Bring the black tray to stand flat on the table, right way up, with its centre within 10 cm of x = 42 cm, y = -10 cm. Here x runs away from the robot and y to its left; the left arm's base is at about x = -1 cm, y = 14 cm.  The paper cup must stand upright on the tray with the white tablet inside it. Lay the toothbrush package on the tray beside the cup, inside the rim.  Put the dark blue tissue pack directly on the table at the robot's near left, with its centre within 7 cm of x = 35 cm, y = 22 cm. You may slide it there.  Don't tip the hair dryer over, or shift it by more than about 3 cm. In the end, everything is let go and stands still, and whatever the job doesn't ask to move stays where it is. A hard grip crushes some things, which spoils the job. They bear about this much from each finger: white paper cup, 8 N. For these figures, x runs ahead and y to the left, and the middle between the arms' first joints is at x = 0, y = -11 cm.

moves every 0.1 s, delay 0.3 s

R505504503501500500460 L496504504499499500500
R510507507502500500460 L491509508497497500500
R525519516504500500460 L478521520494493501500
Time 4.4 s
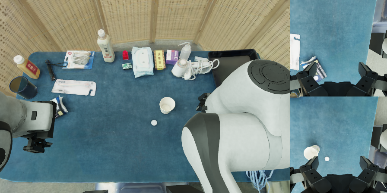C569 R544642280498600500505500400085e550559162 L420642276499600503505503400085e424559156

R540530524505499500460 L467533532490490501500
R556544531506499500467 L454546545486486502500
R565553536507499500476 L445556555482484502500
R569557540507499499485 L441562562480482503500
R570559541507498499494 L439566566479482503500
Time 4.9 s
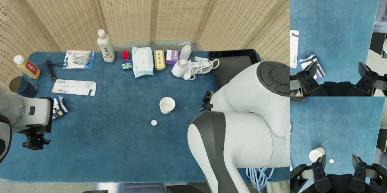C569 R550644285498600506504506400050e550558165 L415646279500600499511499401085e425556164

R570559543507498498500 L438567568479482504500
R570559543507498498500 L438566568479482504500
R571558545507498498500 L442561562480483504500
R570557548507498499500 L446555556481484503500
R570557550507498499500 L458541544484488503500
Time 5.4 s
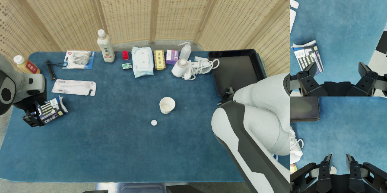C569 R574662300497598518504519402030e552552184 L395665297501598479531480407085e419552204

R569557551507498498500 L469529534487491503500
R552544540504498496500 L482515522491494502500
R548541538503498496500 L491505513494496502500
R545539537504498497500 L495499507496498502500
R539533532504498498500 L497496502497498501500
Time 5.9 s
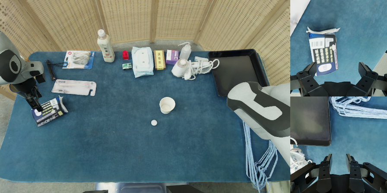C569 R599680313495595531504531405030e556552214 L379683313503593463546465418085e411564237

R535529525503499498500 L498497500498498501500
R522521517 L498498499498499501500
R511514511
R503508508
R500505505 L498501500
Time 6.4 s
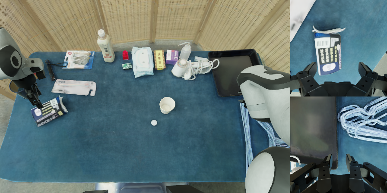C569 R613690323498594535505535407030e557559235 L378684315504592461547464420085e410567241

R500504504 L498502500
R501504502
R501505501
R501504501
R500503501
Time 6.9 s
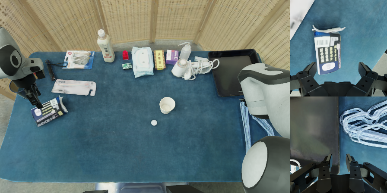C569 R615692325498593536506536407030e558561238 L378684315504591459548463421085e410568241

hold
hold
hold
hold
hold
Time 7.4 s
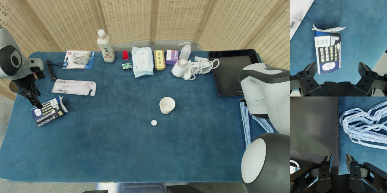C569 R615693326498593535506536407030e558562240 L377684315503591459548463420085e409568242

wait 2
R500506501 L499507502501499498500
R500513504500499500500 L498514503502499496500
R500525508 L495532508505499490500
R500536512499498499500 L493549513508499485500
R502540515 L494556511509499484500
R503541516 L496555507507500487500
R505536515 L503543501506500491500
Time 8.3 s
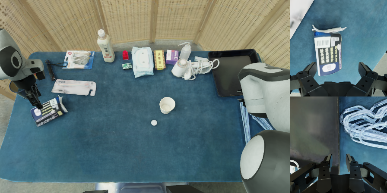C569 R614696327496593536506536407030e559563242 L377687315505591460547462420085e409569243

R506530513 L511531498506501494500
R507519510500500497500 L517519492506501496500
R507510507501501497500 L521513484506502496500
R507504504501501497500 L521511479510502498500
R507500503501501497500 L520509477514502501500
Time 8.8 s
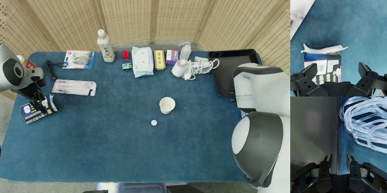C569 R613709330494594535508535407030e561571251 L374702315513592464544462419085e404574248

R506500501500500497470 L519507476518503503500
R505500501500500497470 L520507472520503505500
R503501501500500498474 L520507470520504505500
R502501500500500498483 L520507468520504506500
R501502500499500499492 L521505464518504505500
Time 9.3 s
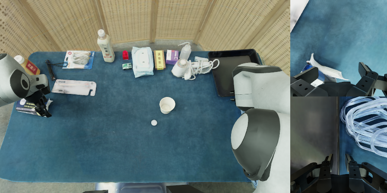C569 R614711332495593536508536407022e562572253 L377707312509596475543474414085e406570243

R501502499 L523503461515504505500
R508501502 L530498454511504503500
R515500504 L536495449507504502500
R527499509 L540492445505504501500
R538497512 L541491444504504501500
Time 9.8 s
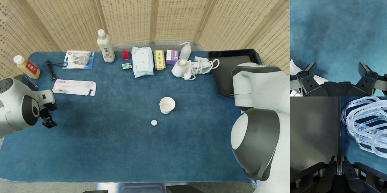C569 R614710332496593536508536407005e562573253 L383712303501600494541494409085e410563234

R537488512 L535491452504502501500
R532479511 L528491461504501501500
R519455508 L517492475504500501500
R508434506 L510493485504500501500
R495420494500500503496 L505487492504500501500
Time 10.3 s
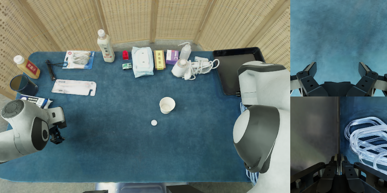C569 R624710335498593536509536407004e564574254 L395712286501600496537496407085e414557225

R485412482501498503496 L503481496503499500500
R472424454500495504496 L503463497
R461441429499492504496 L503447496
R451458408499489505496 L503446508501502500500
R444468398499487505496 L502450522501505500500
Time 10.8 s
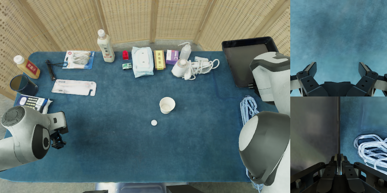C569 R630691337500593536512536407005e563568247 L398709282500600498536498407085e416555218

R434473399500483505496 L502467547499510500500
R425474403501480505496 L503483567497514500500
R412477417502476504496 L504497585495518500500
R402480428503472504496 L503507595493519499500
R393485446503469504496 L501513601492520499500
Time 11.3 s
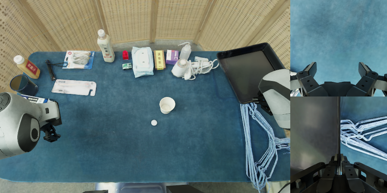C569 R619679311494595532525533409005e559554220 L398692290501600500532499405085e418552208

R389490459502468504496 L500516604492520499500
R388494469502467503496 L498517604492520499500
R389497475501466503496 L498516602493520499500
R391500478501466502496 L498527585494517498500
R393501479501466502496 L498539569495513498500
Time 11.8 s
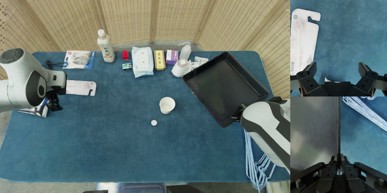C569 R588675293482594528553533422005e555551190 L400689322499600494510494401085e417560229

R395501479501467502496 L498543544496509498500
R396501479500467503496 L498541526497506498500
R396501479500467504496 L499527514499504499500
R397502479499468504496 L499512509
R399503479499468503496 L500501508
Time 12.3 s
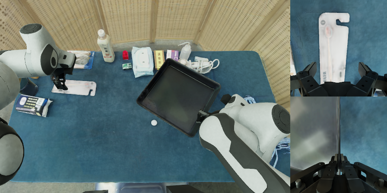C569 R551676290473594519580533450005e555552182 L400698347498599488494488401085e415575251

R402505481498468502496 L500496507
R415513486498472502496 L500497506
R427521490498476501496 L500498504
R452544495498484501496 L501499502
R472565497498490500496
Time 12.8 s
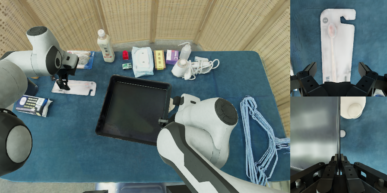C569 R513677284466594506593535487005e557552188 L400703349498599487492487401085e414580255

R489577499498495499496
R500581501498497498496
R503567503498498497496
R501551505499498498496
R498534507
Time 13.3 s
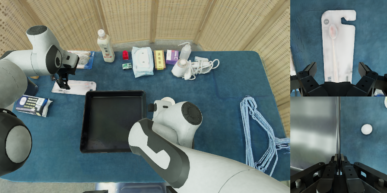C569 R497693281462593500593538502005e546551208 L400703350498599488491487401085e414580255

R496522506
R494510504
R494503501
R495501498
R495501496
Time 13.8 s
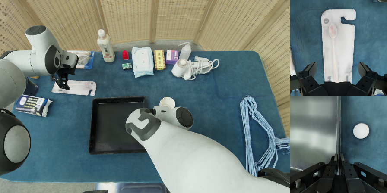C569 R499710283465594499594535504004e530556224 L400703350499599488491488401085e414580255

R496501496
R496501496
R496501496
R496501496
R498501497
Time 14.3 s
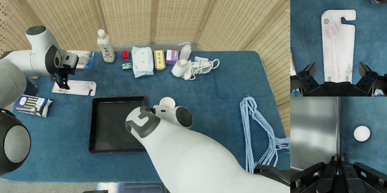C569 R499711283465594499594535504004e529557225 L400703350499599488491488401085e414580255

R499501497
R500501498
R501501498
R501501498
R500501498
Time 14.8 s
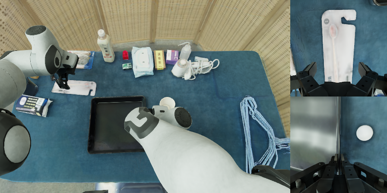C569 R498711283465594499593535504004e528557225 L400703350499599488491488401085e414580255

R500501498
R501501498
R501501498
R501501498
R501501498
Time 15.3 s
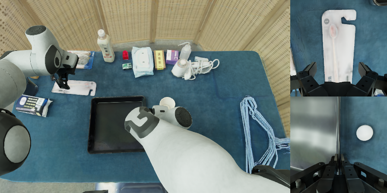C569 R498711283464593499593536504005e528557225 L400703350499599488491488401085e414580255

R501501498500500500526 L500508500
R501501498500500499526 L500515500
R501500498500500499523 L500522500
R502498502501500499515 L500528501
R504489504501501500506 L500527501
R507483504 L500525502
R512464504 L499518501504499500500
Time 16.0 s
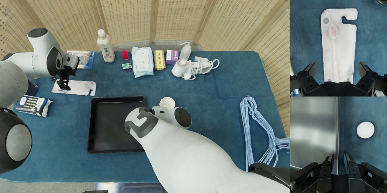C569 R497712282464593497593536504027e528557226 L400707350499599488490488401085e413582256

R515445503 L499512500507499499500
R515426503500504502540 L499507498510499499500
R513413501499507504540 L498503494510499499500
R519424505494515507540 L499498493507499498500
R527441510489523509540 L500495492503499498500
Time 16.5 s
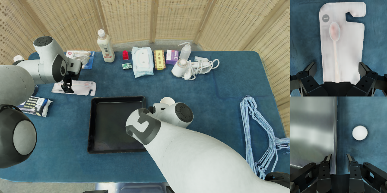C569 R500706284468594496594533505032e533555222 L400716351499600492490492401085e413585259

R539464519482531510535 L500494492
R546482527476536510526 L501495494
R549491536473539509518 L502495496
R548496543471540509509 L502495497
R547499547470541509500 L503496498
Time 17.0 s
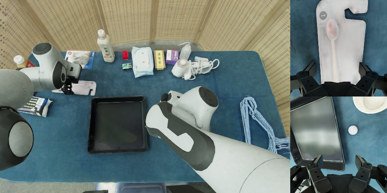C569 R508686287457590492589541479072e551551208 L399717350498600499491499400085e412583258

R546502548469541509500 L502497499
R546503549469540509500 L502499500
R547503549469540509500
R545504547470539509500 L501501500500500500475
R543504545471537509500 L500502500500500500475
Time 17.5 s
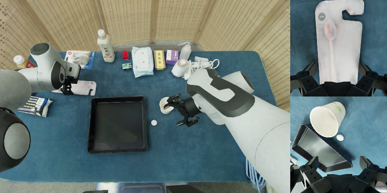C569 R526683299439578488558535427085e550553219 L400716349500600499491499400085e412582256

R532516538475530507500 L500501500500500500478
R521526532479525506500 L500501501500500500487
R505542522486516504500 L499502501500500500491
R492554515491509502500 L499502501500500500491
R487549510494504501500 L499502501500500500491
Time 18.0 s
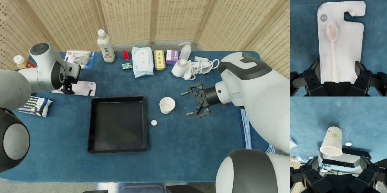C569 R542685312426567495515510402085e547560238 L400715349500600499491499400069e412582256

R488540508497501500500 L499502501
R495524509 L499502501
R501510511 L499502501
R504501511 L499502501
R504498511
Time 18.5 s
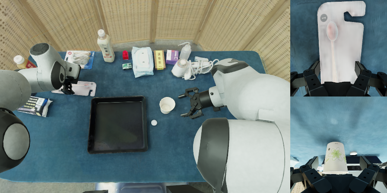C569 R539701314423564495505498400085e544569251 L400715349500600499491499400069e412582256

R503498509
R503498508
R502498507
R501499504
R500499502
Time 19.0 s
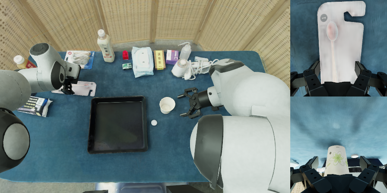C569 R539703315424564495505499400085e544571253 L400715349500600499491499400069e412582256

hold
hold
hold
hold
hold
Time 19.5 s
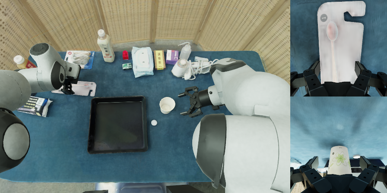C569 R540703317424564497504500400085e545571254 L400715349500600499491499400069e412582256

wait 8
R494503498 L501495498
R488506498 L503489494
R475511497 L504468493
R464515497 L505447491
R462513496 L511431485500504500490
R463511496 L517422476499508500490
R470506497 L533435456498521500490
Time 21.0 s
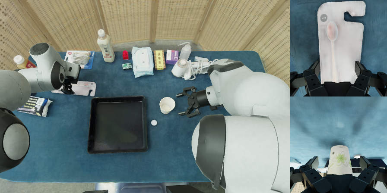C569 R536704317423564497504500400085e544571253 L400714349500600500491500400069e412581255

R476503498 L546453439498532500490
R486501499 L558472423497542501490
R493499500 L563483414497549502490
R497499500 L563487412499553502490
L560487413501555503490
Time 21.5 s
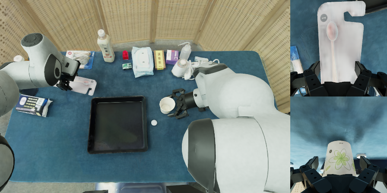C569 R524708316423564496505500400085e540571253 L408697345502600502471502404069e415570245

R498499500499501500482 L558486413502555504490
R498500500499501500482 L556485414502555504490
R498500500499501500485 L551485418502553504490
R498500500499501500495 L548486422502550504490
R497497498 L534498437502538503490
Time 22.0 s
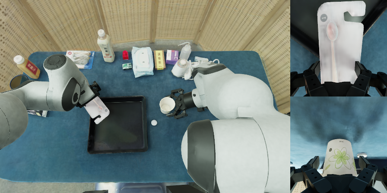C569 R523707316423564497505501400077e540571253 L434697320504600499418502442069e421560231

R495494496 L522510451502527503490
R495488495 L508523467502516502490
R496484495 L499532478501509502490
R498476496 L495535486500505502490
R500470496 L495535490500503503490
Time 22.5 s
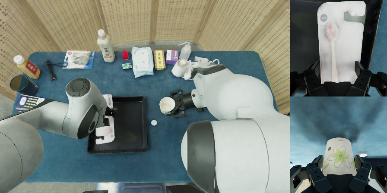C569 R522707315423564497504500400067e540570252 L451697300502600499401502490069e427555220

R500459495 L496532492
R500450494 L497527493
R484457490 L499521494
R469467485 L500516495
R446482477 L500509496
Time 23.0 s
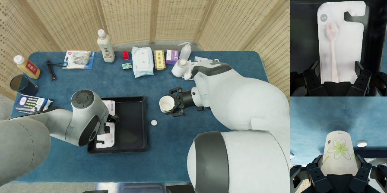C569 R520698315423563498503500400067e541565246 L450709296502600500400502496069e426558228

R428494471499498498500 L500503496
R417499471 L500499496
R414501471 L500498497
R429506477 L500498497500500502516
R444510483 L500498496500500502516
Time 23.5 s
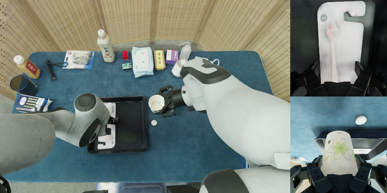C569 R504688311423564498503501400067e540559234 L450714296502600500400502496069e425561233

R469524492 L499491496500500502516
R486537499 L498484496500500502508
R498541503 L494462497
R502541506 L491442496
R501535508 L479421495
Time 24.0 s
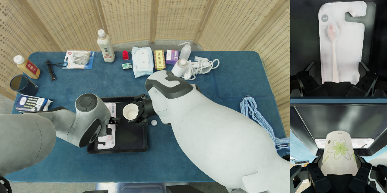C569 R478690302423564497503500400067e534558231 L451714296501600500400501496085e426560232

R499528511 L466408494499500501500
R497519512 L447417497498491504500
R497513512502498502500 L433432499497482506500
R497509511502498502500 L421458504495470509500
R497507511502498502500 L414480510493460511500
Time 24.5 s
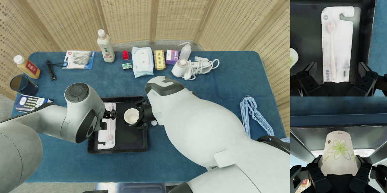C569 R479701300424565497502498400067e530562237 L446695299500600501400500494085e426554218

R497506510502498502500 L410495515492454513500
R497506509501498502500 L410502519491452513500
R498506508 L412505523491450513500
R498505505 L413506526491450513500
R499503503 L413505528491450513500
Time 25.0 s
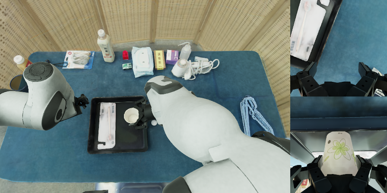C569 R479702302424565498503500400067e529563238 L416680304487599496412487454085e424552209

L413504529491449513500
L419503528491453512500
R500497498 L426502526492456511500
R500497498 L445502521493467508500
R501498498 L462501516494476506500
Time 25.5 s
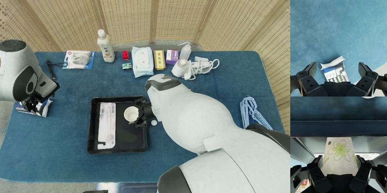C569 R478704304423564497504500400067e528565241 L382681313479595478461471413085e413558226

R501498498 L481499510495486503500
R501498498 L494496505496492501500
R501498498 L501494501497496500500
R501498498 L503493498497498499500
R501498498 L504492496497499499500
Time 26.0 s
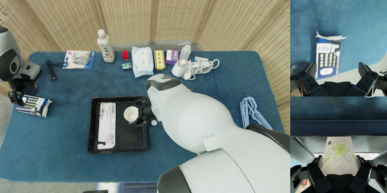C569 R478704304423564497504500400067e528565242 L363683320480592467497465406085e406567239

R501498498 L504493495497499499500
R501498498 L505494497
R501498498 L504496498
R501498498 L503498499
R501498498 L502499499
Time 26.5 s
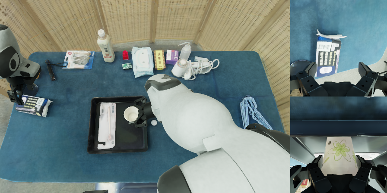C569 R478704304423564497504500400067e528565241 L362682320480591464499463407085e405568241

R501499498
hold
hold
hold
hold
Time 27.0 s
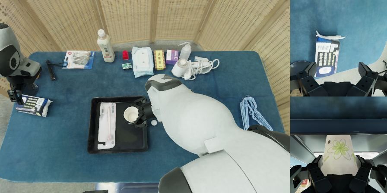C569 R478703303423564497504500400067e528565241 L363681320480591463499462407085e405568241

hold
hold
hold
hold
hold
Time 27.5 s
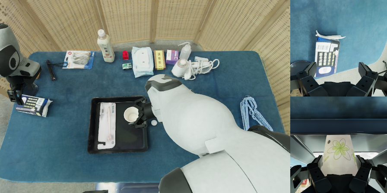C569 R478703303423564497504500400067e528564241 L363681320481591463499462407085e405568241

hold
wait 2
R500501501500500500518 L497505502500503497500
R500501501500500500518 L494510504499506493500
R500501501500500500515 L488527510498512487500
R500501501500500500506 L482543516498516482500
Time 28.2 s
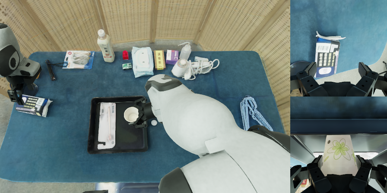C569 R478703303423564497504500400071e528564241 L363681320481591463499463407085e404569241

R507500501 L483555517498514485500
R513499502 L487563517499509490500
R528495502 L492560512500506495500
R539490502 L496552507501505498500
R543473501 L495535498502505499500
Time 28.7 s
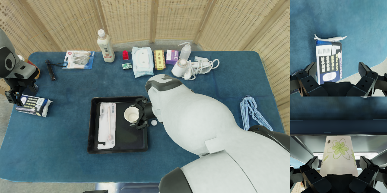C569 R479704303423564497504500400085e529564241 L360689320490592462484461409085e401572244

R542456499500501502500 L491520490503506499500
R535452496500501497500 L489511485506507499500
R528453492501501492500 L488507482508507499500
R521468487502500480500 L490505483512507498500
R517483484502500470500 L493505484514507498500
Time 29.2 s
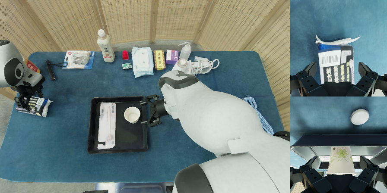C569 R494699306425566496504499400085e534562238 L359704320493593463479462410085e397578249

R515494481503500461500 L496505485516506497500
R513500480503500456500 L499506485517506496500
R511503481503501460500 L500506486517506495500
R508503485503501471500 L501504488513505497500
R511505486503502472500 L501504489513505497500
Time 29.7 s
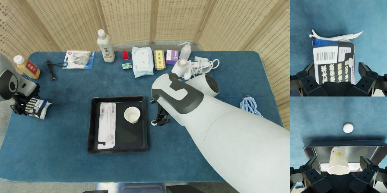C569 R505691304452588496505498400085e541554223 L355707316494597477474476406085e395574243

R513517489503501477465 L501504491512505497500
R512529490502501480465 L501505492513505497500
R506533492501501487469 L501503493510504498500
R503536494500501493478 L501502494506503499500
R500528497499500497487 L502500496503503500500
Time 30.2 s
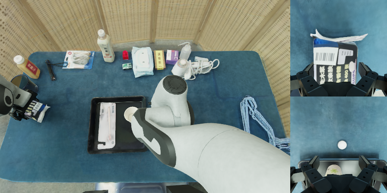C569 R509692300491600500504500400077e541553218 L355709313499600493471493405085e393570237

R500520499 L502500499503503500500
R499512499 L502500500503503500475
R498507500 L501500500502503501475
R497505501 L501500499502502501478
R497505501 L500502498501502500486
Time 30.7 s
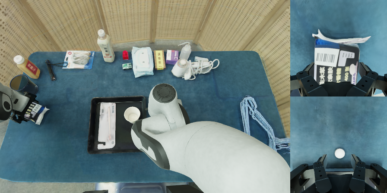C569 R511700298499600500503500400050e537554222 L355710311501600498470498405084e392569235

R498505501 L500503499500501500488
R499505501 L500503499500501500488
R500504501 L500502499500500500488
R500502502 L500502499
L500502499
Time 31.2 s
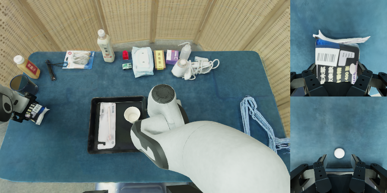C569 R510701298500600500504500400050e537555223 L355709311500600500468500405072e392568234

hold
hold
hold
hold
hold
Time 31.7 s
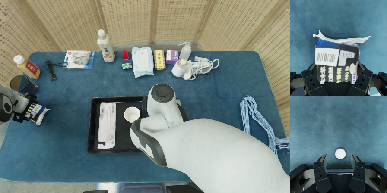C569 R510702298500600500503500400050e536555224 L355709311500600500468500405072e392568234

hold
hold
hold
hold
R501505498 L500494500
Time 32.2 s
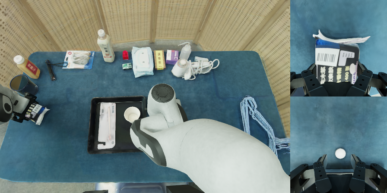C569 R510702298500600500504500400050e536555225 L355709311500600500468500405072e392568234

R501510497 L500487500
R501519497 L506481495
R501527496 L513475490
R501528497 L532476477
R502527497 L549478467
R501522499 L566480457
R501518500 L575481451
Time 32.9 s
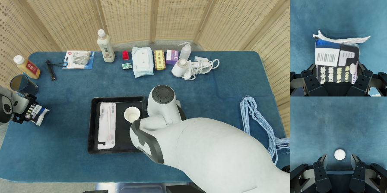C569 R510706298499600499504499400050e534556227 L356709309501600500468500405072e394567232

R500512501 L579481447
R500508502 L579481445502499503490
R499504503 L570481450502499503490
R499503503 L561482456502499503490
R499502503 L541489471502499503490
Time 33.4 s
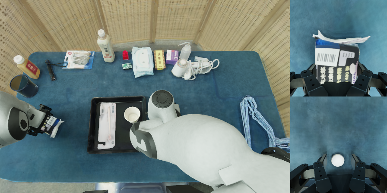C569 R511712297499600499504499400050e531559232 L380708293503600498467499406071e404559224

R499502503 L525496484503499504490
R500502502501500499460 L511502496503498503490
R500503502501500499460 L504507503503499502490
R500502501500500499460 L501504507
R500501501500500499463 L500502509
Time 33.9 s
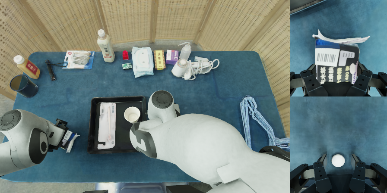C569 R511713297499600499504499400048e531559232 L399707277502600498467499406071e416553214

R500500500500500500472 L499500510501500502514
R500500500500500499473 L499499509501500501514
R500494499500500499473 L499499509501500501514
R500488499500500499473 L499499508501500501506
R499472499500501502490 L499492507
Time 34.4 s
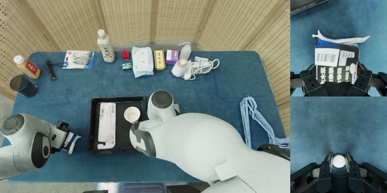C569 R511713298499600500504500400027e530560233 L400709276501600499467500405075e415554215

R499457499499501505490 L499485506
R497451498499501514490 L501466504
R495451498498501522490 L503448501
R494456497498500531490 L518430503
R496467495498499527490 L519440501
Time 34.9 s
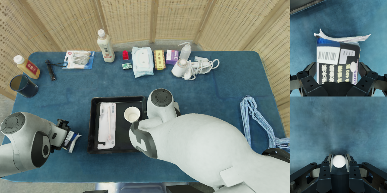C569 R509709299498600500504500400027e532558231 L400708279500600501468501405085e416553214

R492468496499498532490 L532436502500503499500
R487466498499498539490 L551444504501511497460
R482461502499498546490 L569448508502518494460
R481458507500499549490 L586459514504528491460
R482457511501500550490 L594470516506535489460
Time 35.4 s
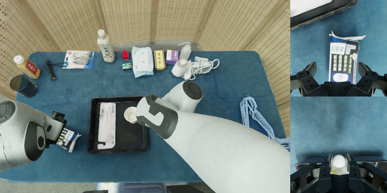C569 R508698300466594498502499400027e539555224 L403690283499600501468501405083e426551198

R476465514502500546490 L597479516506539487462
R471476516502500542490 L596484516505541486471
R472487515502499532490 L595486518505542486479
R476494513501499524490 L595488521505543486488
R484496510501499514490 L595489524506543486500
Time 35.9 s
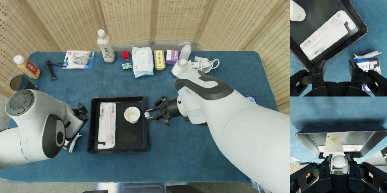C569 R501685301420560496503498400027e544555227 L433677290508599508437511423042e430551188

R490494508502500509490 L596490525506543485500
R494491507503500506490 L589491525505540486500
R496489505503501505490 L583491523505537487500
R497489504503501505490 L564493518503529489500
R497489503502501504490 L550494513501522491500
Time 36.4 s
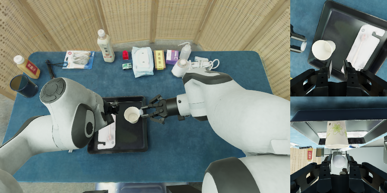C569 R495685303409541495504497400027e543561238 L466673298525596508410526465026e429551195

R498491502502501503490 L532495505500514493500
R499494501 L521495500499509494500
R499495500 L515494496498506495500
R499497499 L513493494498505495500
R499497499 L512493493498504496500
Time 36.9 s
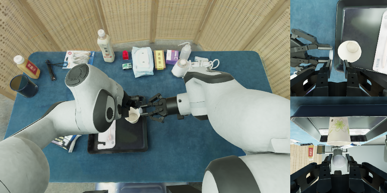C569 R494683304408538496504499400027e543561239 L484672305533594504406534492026e431552207

R499498499 L511493493498504496500
R500498499 L510493494499503496500
L507495495500502497500
L503496496
R501501498 L500498497
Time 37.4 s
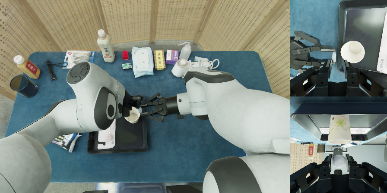C569 R494683305407537497504500400027e544561239 L486671305536593502407536495026e431552208

R501501498 L498498498
R500501498 L498498498
L498499498
L498500498
L498501498
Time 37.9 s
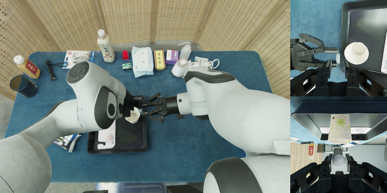C569 R494682304407537497504501400027e544560238 L488670304538592501408538496026e431552208

L498502498
L498502499
hold
hold
hold
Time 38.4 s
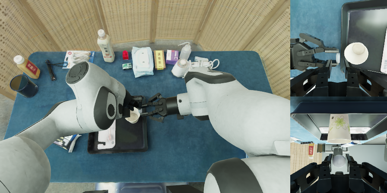C569 R494682304407537497504500400027e544560238 L487670304538592501408538496026e431552207

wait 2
L503506503
L506512504
L508517505
L510522506
L511523506
L511523506
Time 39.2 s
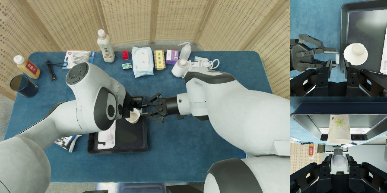C569 R494682304407538497503500400027e544560238 L487671303538593501408538496026e431552208

L510518505
L508512506
L507508506
L506505506
L506504506
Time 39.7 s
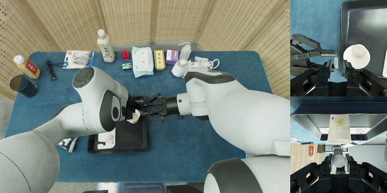C569 R494682304407538497503500400027e544560238 L489676303537593501407537495026e432553212

L506504506
L506504505
L505504505
L504503504500501500474
L502501503499501500474
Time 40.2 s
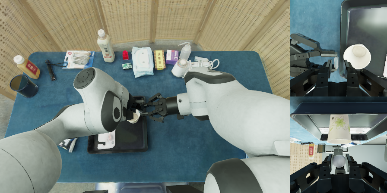C569 R494682304407538497503500400027e544560238 L489677304537593502407537495026e432553213

L501500502500500500477
L499499500500500500486
L499498499500500500491
L499498499500500501491
L499498499500500501491
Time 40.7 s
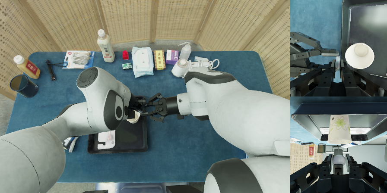C569 R494683304407538497503500400027e544560238 L491678305538593502408538496009e432554215

L499498499
L499498499
L499498499
L499498499
L499498499
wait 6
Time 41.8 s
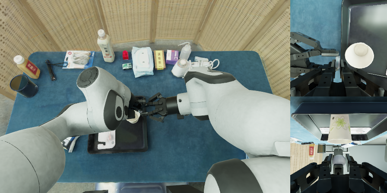C569 R494682304407538497503500400027e544560238 L491678305537593502407537497009e432554215

R500501499500499501523
R500501499500499501523
R506499499500499501523
R512498500500500500516
R529492502500500499507 L496503498499500503491
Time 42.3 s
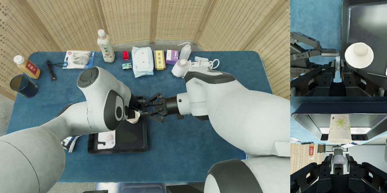C569 R494682304407538497503500400031e544560238 L491678305537593502407537497009e432554215

R545487502500500498500 L493504497498500507491
R565480502500500490535 L485506496498500518491
R578475502501501483535 L478507496498500526491
R577473501502502479532 L478508497498499528491
R570474501503502476523 L481508499499499525491
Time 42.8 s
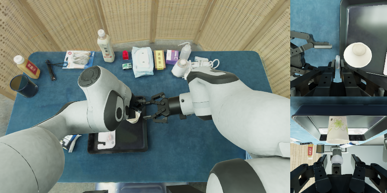C569 R499682303408539495505500400052e545559236 L489678305532595502405532496009e432554214

R552480498502502480515 L487521501499499516491
R538486495502502485506 L493534503499499509491
R523494495501502491500 L497545504498499504491
R516500495501501494500 L499552505
R513502496500501496500 L503547507
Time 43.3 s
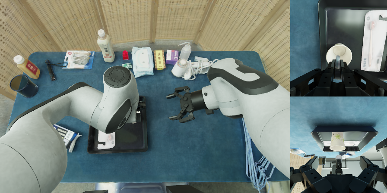C569 R522674304419559496505500400085e551554224 L482680303502600502400502496009e433554215

R512503497500501497500 L504541507
R511502499500501497500 L505532506
R511501499500501497500 L505526507
R510500499 L505518507
R507499499 L505513507
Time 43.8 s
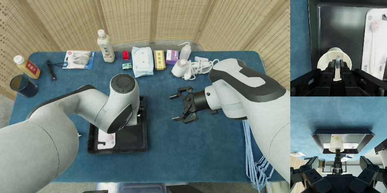C569 R524673303422562496505500400085e551553219 L480694302498600499400498495009e434557224

R504498500 L504510507
L504508508
L503508506
L502506504
L501504502
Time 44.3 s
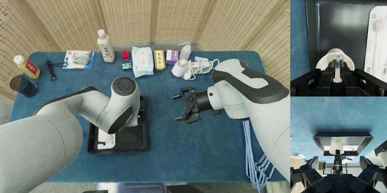C569 R527673303423564497504500400085e552553219 L481698302499600499400499495009e435559227

hold
hold
L500498500
L500498499
L499498499
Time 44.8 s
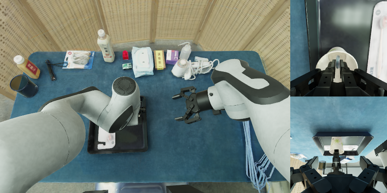C569 R527673303423564497504500400085e552553218 L482700304500600500400500495009e436560230

L499498499
L499498499
L499498499
L499498499
L499498499
L499498499500500500514
L499498499500500500506
L499498499500500500506
L499499498
L499494498
L499489497
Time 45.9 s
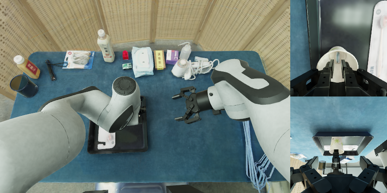C569 R527673303423564497504500400085e552553218 L482699304500600500400500495016e436560229

L499472497
L499456496
L496438501
L493425507
L488428516498501499500
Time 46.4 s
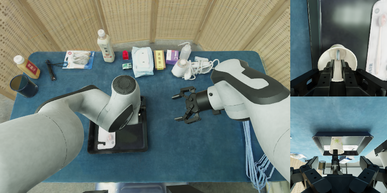C569 R527673303423564497504500400085e552553218 L482696305500600501400500495015e435559227

L485437522497502498500
L488457519497502498500
L492474515496502498500
L498490507496501497540
L502499502495501497540
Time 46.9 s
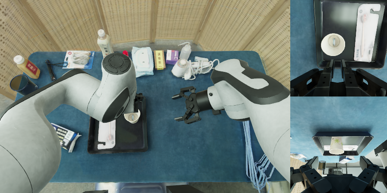C569 R527673303423564497504500400085e552553218 L478671311498600503400498495015e432554214

L504502499495501497540
L504503498495502498540
L505503499496502498540
L505503500496502497540
L504503501497501498534
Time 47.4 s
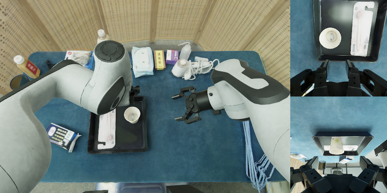C569 R527673303423564497504500400085e552553218 L475666314498600503400498494039e431553213

L503502501498501498526
L502502501499500499518
L501501500499500500509
hold
hold
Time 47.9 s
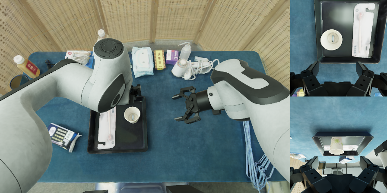C569 R527673303423564497504500400085e552553218 L476667313500600500400500496080e431554214

hold
hold
hold
hold
hold
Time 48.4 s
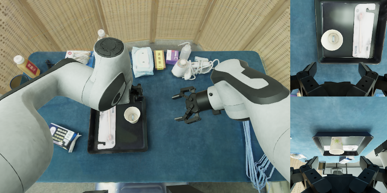C569 R527673303424564497504500400085e552553218 L476667313500600499400500496085e431554215

hold
hold
hold
hold
hold
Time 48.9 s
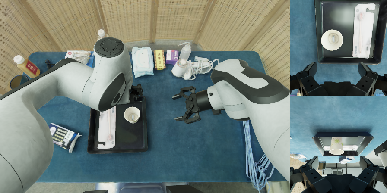C569 R527673303424564497504500400085e552553218 L476667313500600499400500496085e431554215

hold
hold
hold
hold
hold
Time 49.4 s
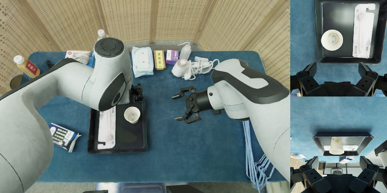C569 R527673303424564497504500400085e552553218 L476667313500600499400500496085e431554215

done
